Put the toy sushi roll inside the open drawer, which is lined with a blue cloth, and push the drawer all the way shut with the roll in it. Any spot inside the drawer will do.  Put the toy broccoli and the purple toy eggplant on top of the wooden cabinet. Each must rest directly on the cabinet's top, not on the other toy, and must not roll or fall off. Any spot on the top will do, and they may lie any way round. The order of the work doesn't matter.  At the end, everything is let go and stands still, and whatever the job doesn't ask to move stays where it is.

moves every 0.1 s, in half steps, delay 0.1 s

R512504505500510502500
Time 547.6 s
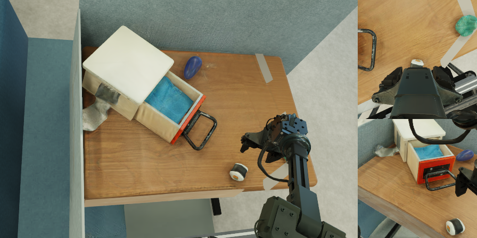C560 R596666318509599506406507532056

R520508507500516504500
R547516512498532506500
R569526514496544508500
R587532517495556512500
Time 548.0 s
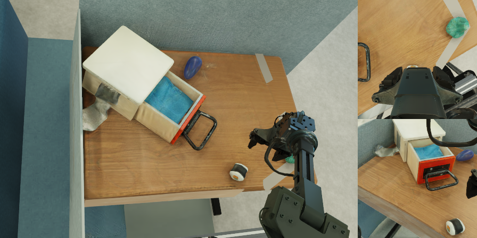C560 R606668321509599505413506550056

R595536519495562512500
R595536521495562510500
R589536521495558512500
R571530520495548510500
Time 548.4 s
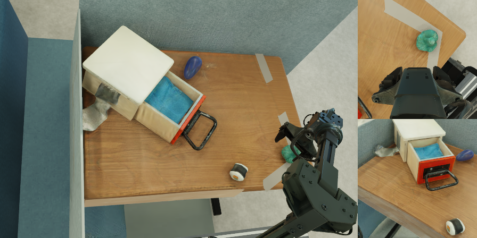C560 R623672325506600501438503579056

R559526513496538508500
R536520510496524506500
R520516505498514506500
R504510502498506506500
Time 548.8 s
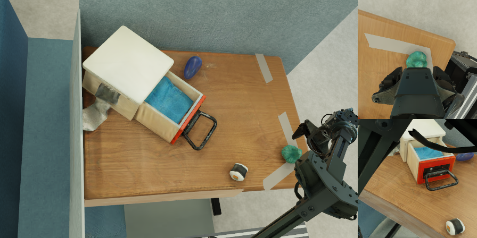C560 R635676328503600499460502592056

R496508500
R492504500
R490504501
R490504501
R490506499
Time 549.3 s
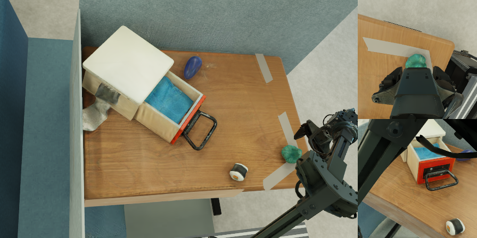C560 R636676328502600499461502592056

R492504500
R494504500
R496502500
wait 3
R498498500500484498500
R496498500502466498500
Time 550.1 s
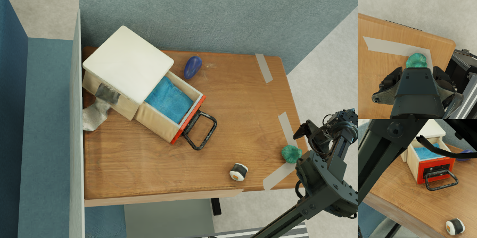C560 R635676328501600499460502592056

R492498504502432498500
R490496505504410498500
R490496505504410498500
R494498504504416496500
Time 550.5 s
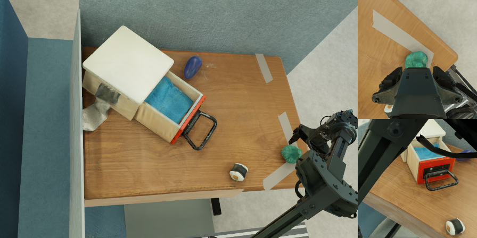C560 R634677328500600498422502562056

R496518502502448498500
R496538502500478500500
R498548502500490500500
R496552502
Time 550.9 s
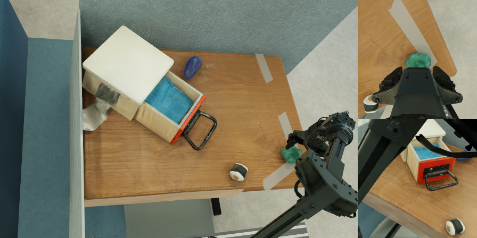C560 R633680328501600499407502536056

R496544500
R498532502
R498518502
R498512502
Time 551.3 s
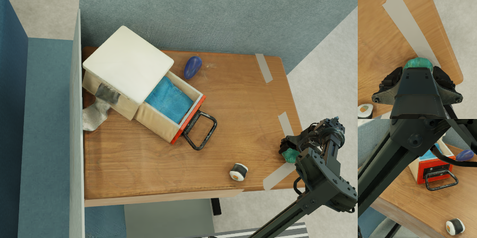C560 R633688328501600499406501535056

R500504502502496498460
R500502504502496498460
R500502502502496498460
R500502502502496498460
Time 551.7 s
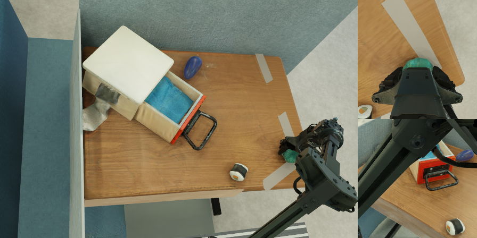C560 R633688328501600499406501535054

R500502502500498498460
R498502500
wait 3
R502478504502502498490
R502456506
R475448511
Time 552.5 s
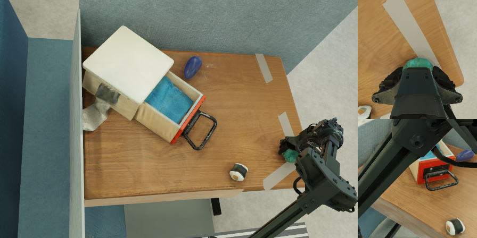C560 R633688328501600499406501534054

R453448514500500500490
R423436526500498500490
R402430535500496500490
R390426542500492500490
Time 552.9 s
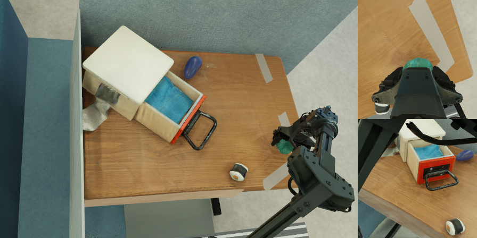C560 R622680332501600499406501533054

R384430542500492500490
R383436546502494498490
R381438548504494498490
R379450548502492498490
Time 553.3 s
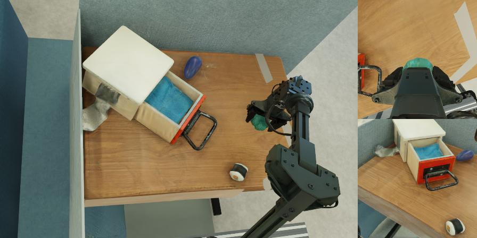C560 R596669341501600497404502529054

R377462548500492500490
R375466548500490500490
R375468548500492500490
R373474548500492500490
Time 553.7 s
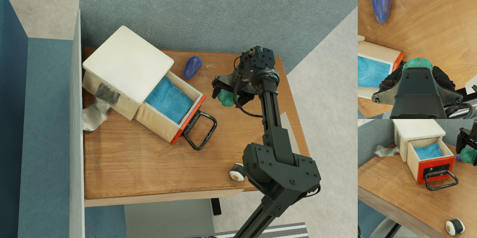C560 R575662350502600499403502525054

R373478548500492498490
R373480546500492498490
R377480546500492498490
R394486541500494498490
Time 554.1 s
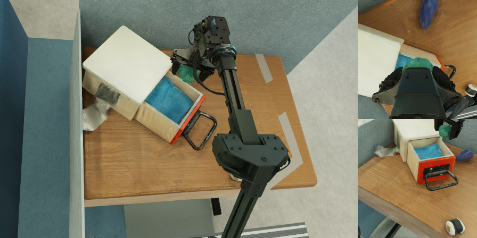C560 R550658359502600500402502521054

R408492535
R441508525500498498490
R463522520502498500490
R486518507
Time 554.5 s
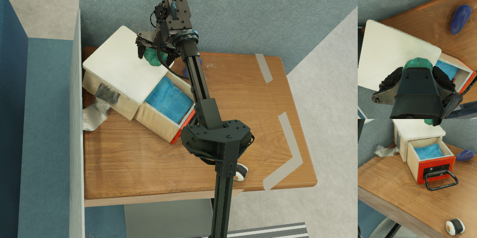C560 R532660365502600500401502516054

R500510502
R506498500
R506496500
R508492502504504500514
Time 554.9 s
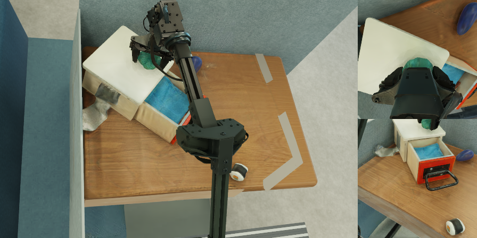C560 R532662365502600499401502516054

R508492502
R506492502
R506494502
R504492502
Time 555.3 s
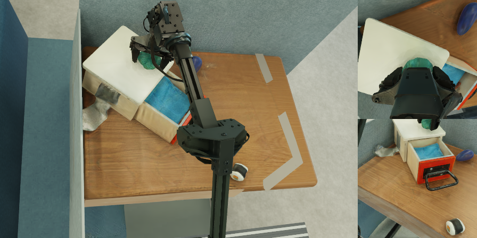C560 R532662366502600500401502516055

R504492502
R500494500
R502498500
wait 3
R500490500498500500500
R502482498496500500500
R504460500
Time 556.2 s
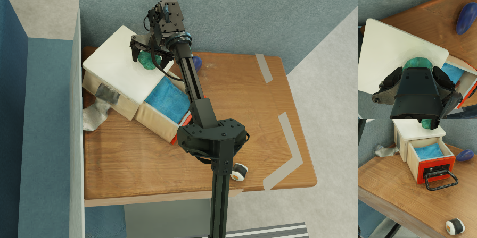C560 R532661365502600500401502517055

R506444502500502500500
R521450515510504501500
R537470526514504501500
R566512537512510501500
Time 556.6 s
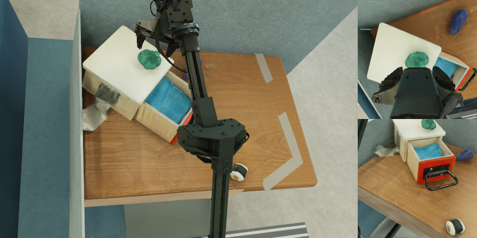C560 R534649367500600504402500519055

R592542549508514498500
R606566550504516498500
R609580552506516498500
R596588545506514498500
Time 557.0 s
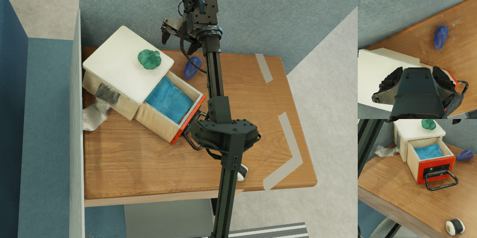C560 R549655376500599511404497528055

R582596536502512500500
R559592525500508502500
R543586518500506502500
R528558509
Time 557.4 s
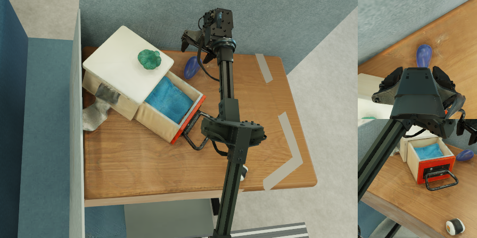C560 R563670383501599516407495536055

R516544503
R508528500
R504518500
R502514500
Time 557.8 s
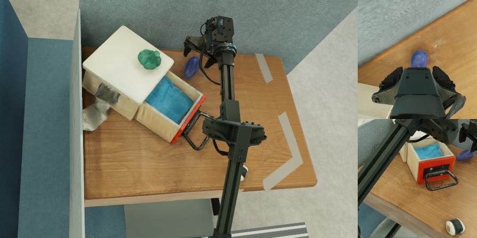C560 R566676384501599516407495537055

R502514500
R502512498
R502512498
R502506500
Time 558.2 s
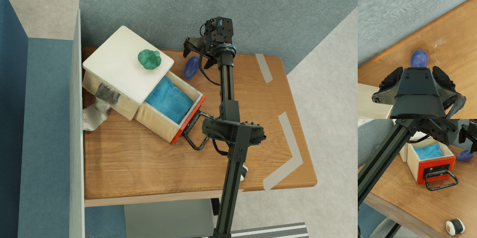C560 R566676384501599515407495536055

R502506500
R502504500
hold
hold
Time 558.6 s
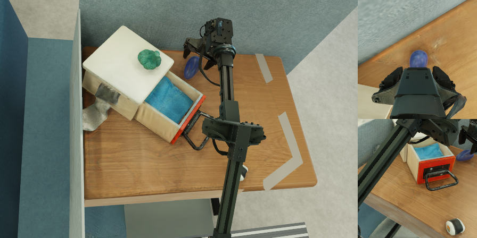C560 R566677384501599515407496536055

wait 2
R504516502502502498500
R510528505502504496500
R508538504
R504544508500502498500
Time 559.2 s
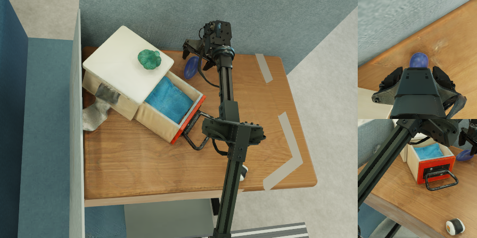C560 R567680385501599516407495536055

R502538508
R500524506
R502508506
R502504504
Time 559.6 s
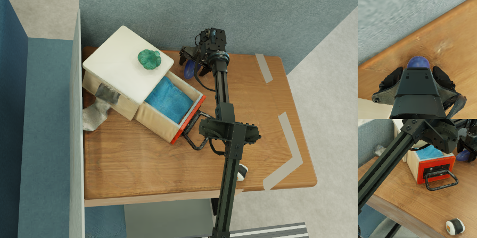C560 R567688385501599515407496536055

R502500502502502500460
R500498502502502500460
R500498500500502498460
R500494502500502498461
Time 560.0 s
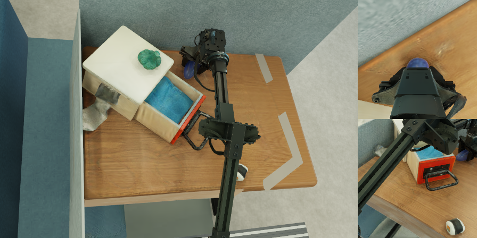C560 R567688386501599517407495536039

R502496500500502500461
R500500500500500500461
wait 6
R496476500500498500490
R490450499502496500490
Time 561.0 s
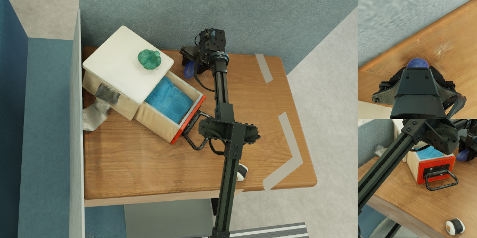C560 R567688386502599516407496537039

R474420495502488502490
R462400490504482502490
R451376487510474503490
R441370479510470501490
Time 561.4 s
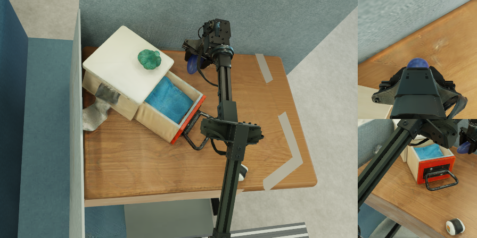C560 R565676384502599516405497532039

R433370473510466501490
R430378468510462501490
R418388464512456503490
R408394461514450503490
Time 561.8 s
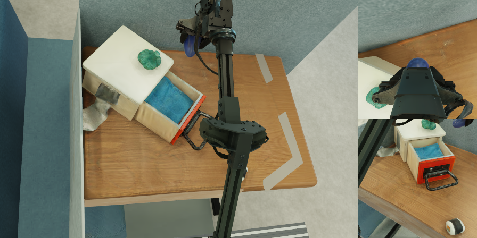C560 R554653380499598522400497509039

R394418454508444500490
R385448448500438500490
R385504448486438499490
R389544448478440497490
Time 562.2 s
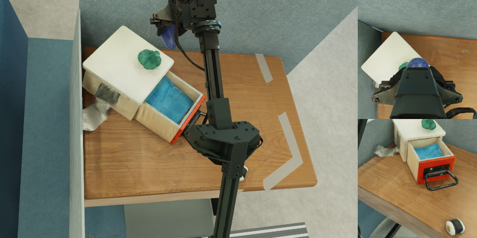C560 R535641372492597521404499472039

R406566455484450497490
R420576462494458500490
R443568471498470502490
R459550478500478504490
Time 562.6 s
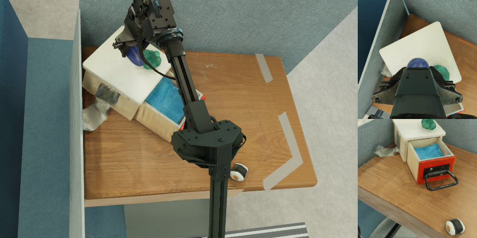C560 R517657364491599509418498442039

R477528489502488506490
R490522493500494504490
R492510496
R494502496
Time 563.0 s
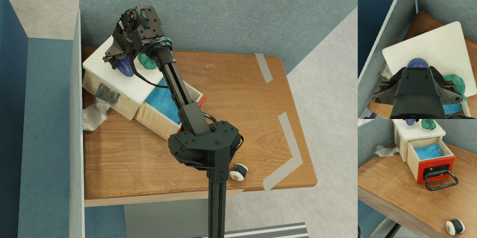C560 R515662363489599509421497439039

R494498498502498504514
R494496498500498502514
R492496498500496502512
R494498496
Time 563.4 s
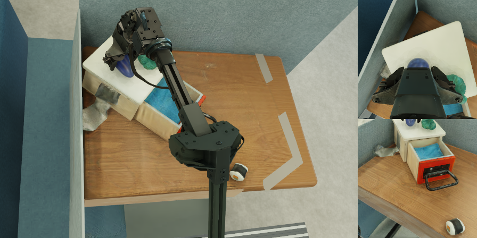C560 R515662363489599510421497439050

R494498496
R494496498
R496498498
hold
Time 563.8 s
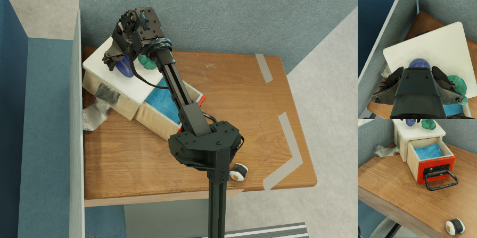C560 R515662362489599509422497438051

hold
hold
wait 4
R508482500500502500500
R514464501
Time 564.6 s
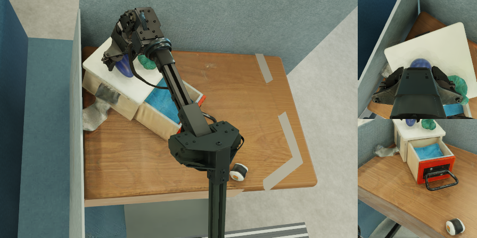C560 R514661362488599509422497438051

R518454493
R519448487500502500500
R532460468500504500505
R547478452502508500505
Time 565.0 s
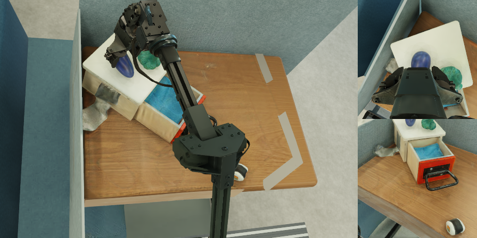C560 R517653358488599508422496437052

R575496440500524500500
R592504433496536500500
R604516433492544500500
R607524439494546498500
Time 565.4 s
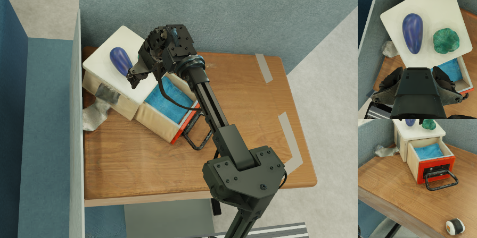C560 R530654346490599508414496449055

R607528443494548496500
R607530443494548496500
R607530445496546496500
R605528443496548496500
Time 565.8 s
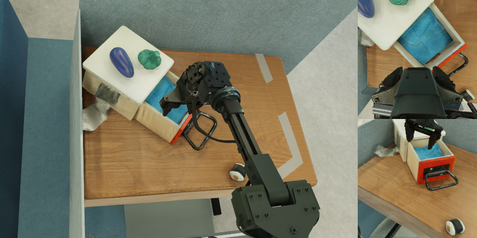C560 R549660334493600505403494477055

R607530441494550496500
R605530441494548496500
R607534443494550494500
R607534445496552494500
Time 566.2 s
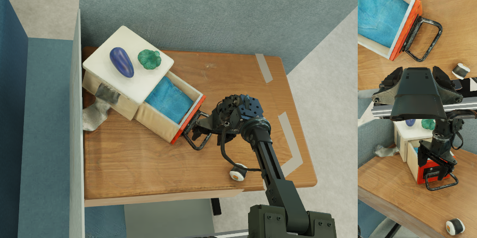C560 R569667323495600503401495509055

R601544453494552494500
R596554459490554493500
R580550472490546495500
R565546481492538496500
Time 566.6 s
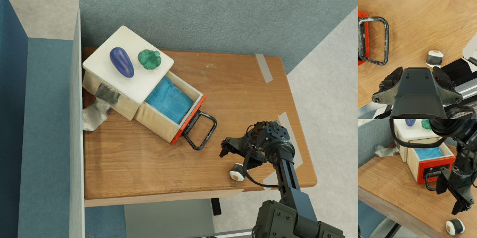C560 R587674315499600503409498542055

R544530492496526496500
R530520498496518496500
R518510499498508496500
R512508499
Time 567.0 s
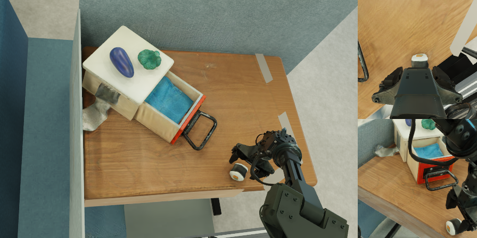C560 R594679313501600500417500556055

R508504500
R508504500
R508504498
R508504500
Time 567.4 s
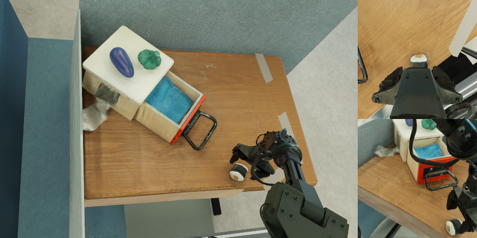C560 R594679313501600500418501557055

R506504500
hold
hold
hold
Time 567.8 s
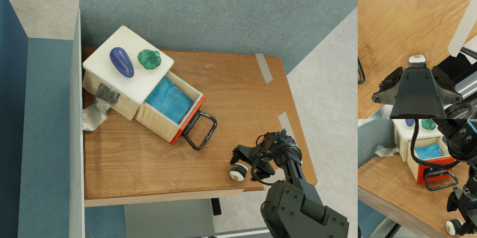C560 R595680313502600499418502557055

hold
R498510498500502502500
R494522496
R494532496498504504500
R492540494498504504500
R492534494
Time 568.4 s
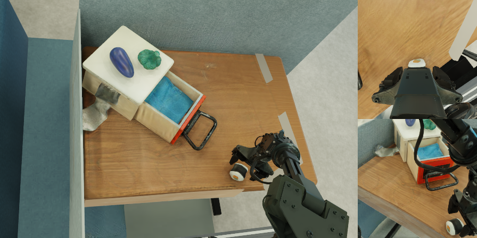C560 R595683314503600501418502557055

R492524492
R494512494
R494508494
R494504496498500502460
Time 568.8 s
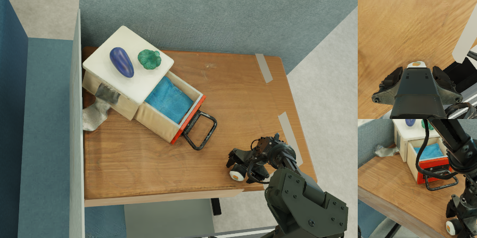C560 R595687313502600500418502557055

R494504496498500502460
R494502496500500502460
R494504496500502504475
R496502496498500502475
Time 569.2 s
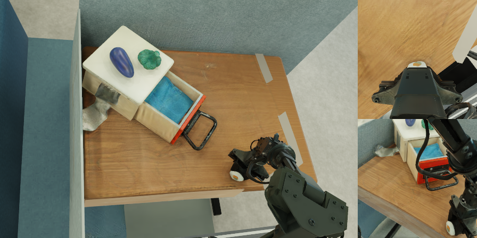C560 R595687313502600500418502557026

R498502496498500502475
R498500498
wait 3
R498482504500498500490
R499460510504496498490
R489444517504484496490
R479432527504474496490
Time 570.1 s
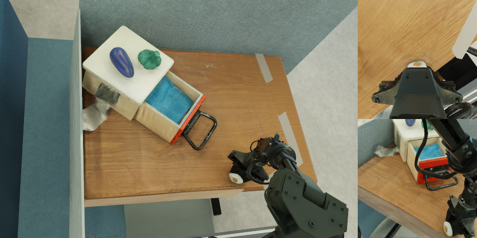C560 R594686312500600497418502557026

R462418542504458496490
R449410551504448496490
R435416559506438496490
R429428562504434498490
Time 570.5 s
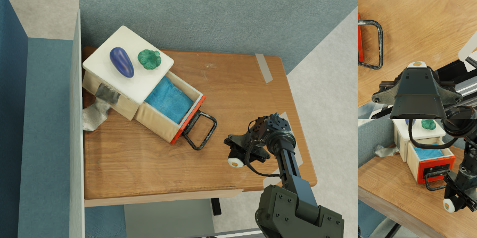C560 R585670320501600497404502528026

R421444564502430498490
R416454568504428500490
R412466568504428500490
R411480565500426500490
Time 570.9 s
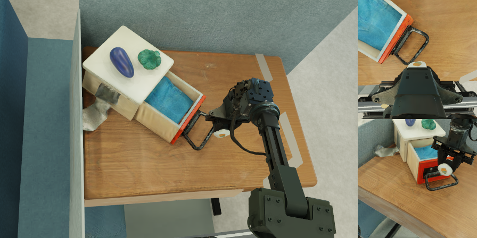C560 R571661331502600500401502486026

R411496565500426500490
R411508563500428500490
R427536550500442500490
R442558543504456500490
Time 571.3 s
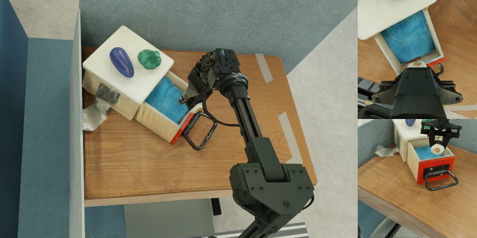C560 R555662343501600500419501441026

R467566524502476500490
R484564507500490500490
R494542502
R496526500
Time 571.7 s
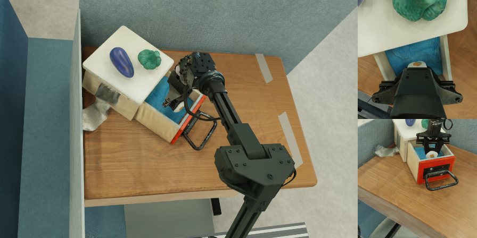C560 R550673347501600501428502430026

R496512502
R496504502
R496500502502496498525
R496498504502496498525
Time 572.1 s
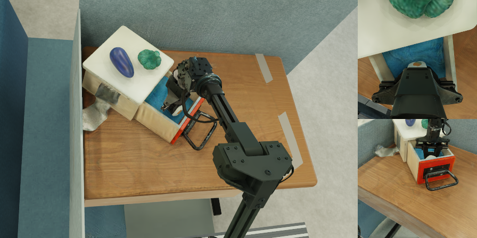C560 R550676347501600501429501430027

R494498504502496500521
R498500502502498500505
hold
hold
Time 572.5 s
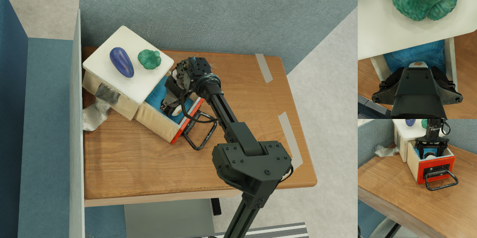C560 R549676347501600501429502429049

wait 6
R500476502
R500452504504500500500
R512436497
R522422495
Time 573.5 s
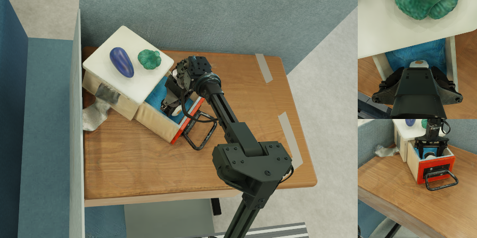C560 R549674346502600500430501429049

R551434475502496502461
R576454454500492502461
R601492439500494500474
R609522438502494500492
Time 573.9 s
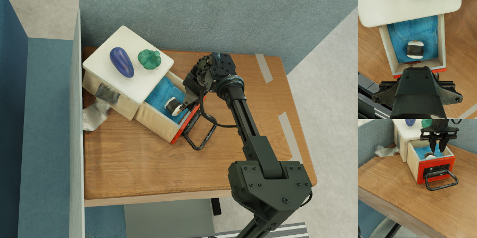C560 R559664341501600501436502423016

R599556443502494500500
R589580447498496500500
R558582463
R535576476496502502500
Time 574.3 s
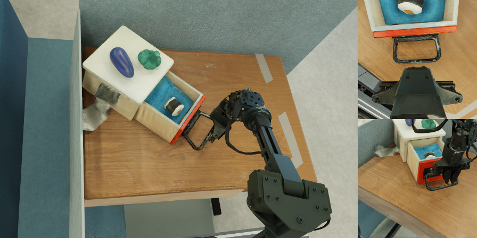C560 R578677330502600504441504419012

R517558487
R507540490
R502518496
R500508496
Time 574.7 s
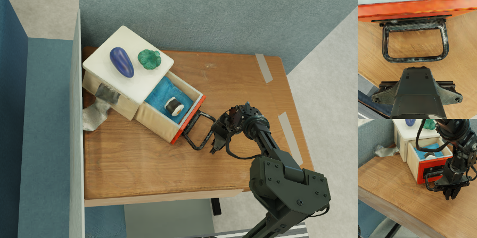C560 R579685329502600502442503418012

hold
R502502496
hold
R490500505
R475496515
R461498524
R450498533
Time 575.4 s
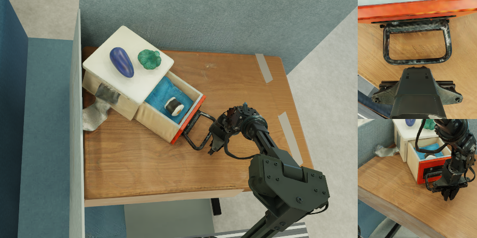C560 R577686330501600502441502419012

R440498537
R428496546
R423496548500498500500
R425496548
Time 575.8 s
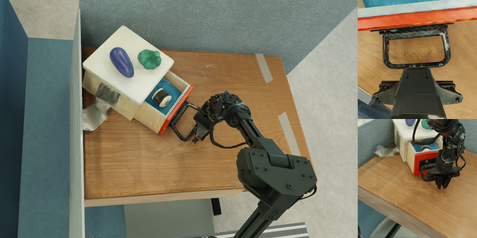C560 R568686336501600500440501420012

R434498543
R442496537502498498500
R455496528
R461496524
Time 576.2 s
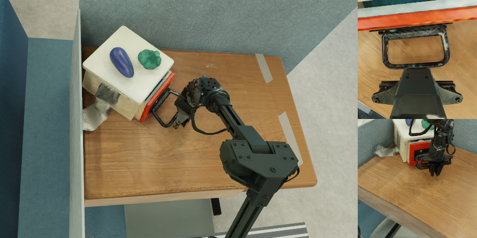C560 R556686344501600501440502420012

R469496518
R473496515
R482496509
R490496505
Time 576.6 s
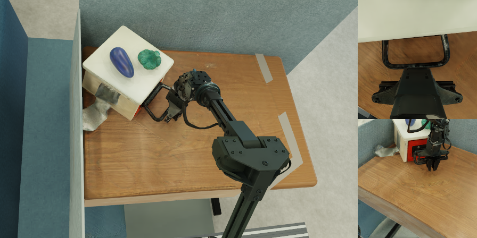C560 R553686346501600501440502420011

R492496504
R492496504
R492496504
R492496504
R492496504
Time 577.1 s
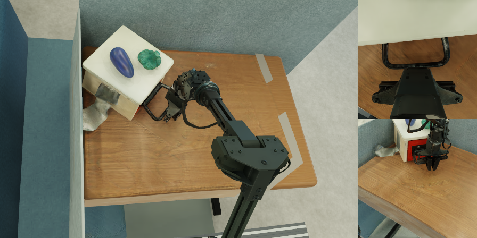C560 R553686346501600501440501420011

R492496504
R494496504
R496498502
hold
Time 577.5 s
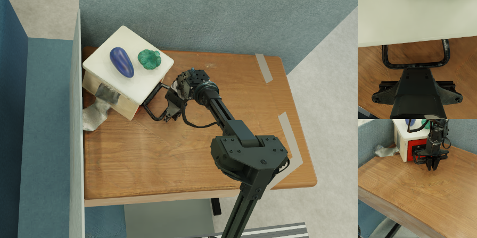C560 R553686346502600500440501420011

R496498502
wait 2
R514492495502498500500
R528482491506498500500
R552476495502504500500
R572464502500512498500
R593468525494528498540
R606468550494538500540
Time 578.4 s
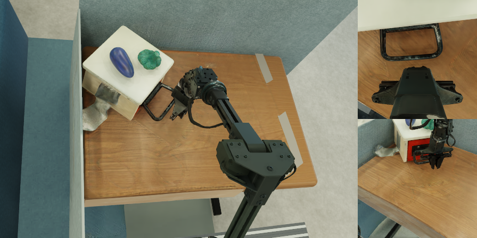C560 R559679348502600502437503423023

R605466562498540500532
R605476554494540500513
R592478545494534500500
R578484534496528500500
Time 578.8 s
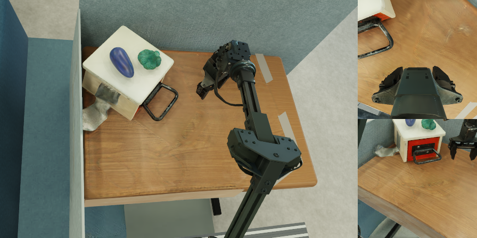C560 R572671360502600503422503437054

R559496517496520500500
R546502506494514502500
R534506496494510502500
R528508491494506500500
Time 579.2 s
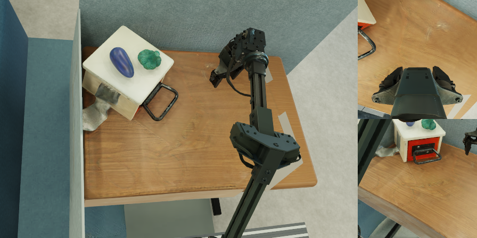C560 R579668366502600503416503445055

R525508489494506500500
R523510489494506500500
R525510489494506500500
R523510489496504502500
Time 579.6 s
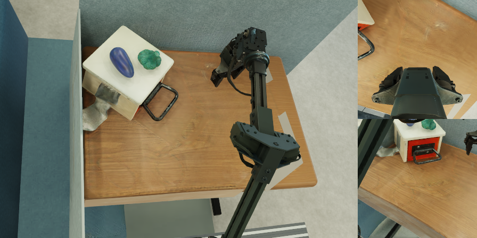C560 R580668366502600502416503446055

R518508491
R512502493
R504502496
hold
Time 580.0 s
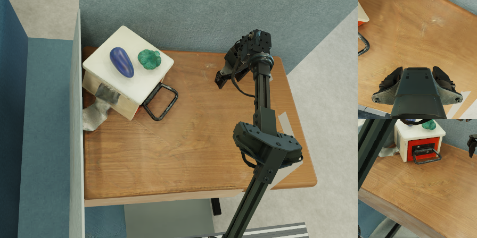C560 R582668365502600502415502448055

hold
hold
hold
hold
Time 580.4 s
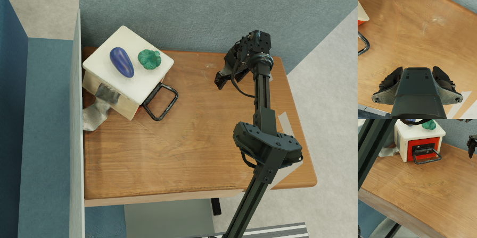C560 R582669365502600501415502448055

hold
hold
hold
hold
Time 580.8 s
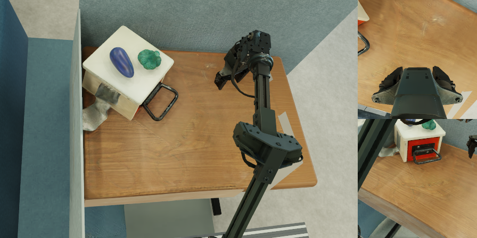C560 R582669365502600501415502448055

hold
hold
hold
hold
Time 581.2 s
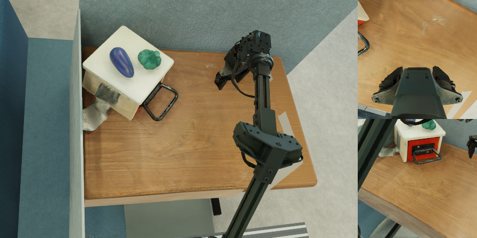C560 R582669365502600501415502448055

hold
hold
hold
hold
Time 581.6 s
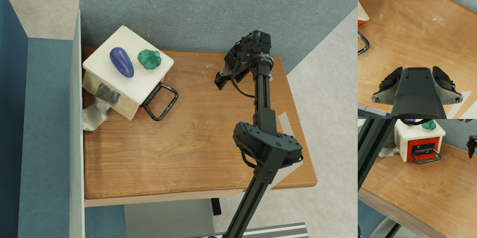C560 R582669365502600501415502448055

done
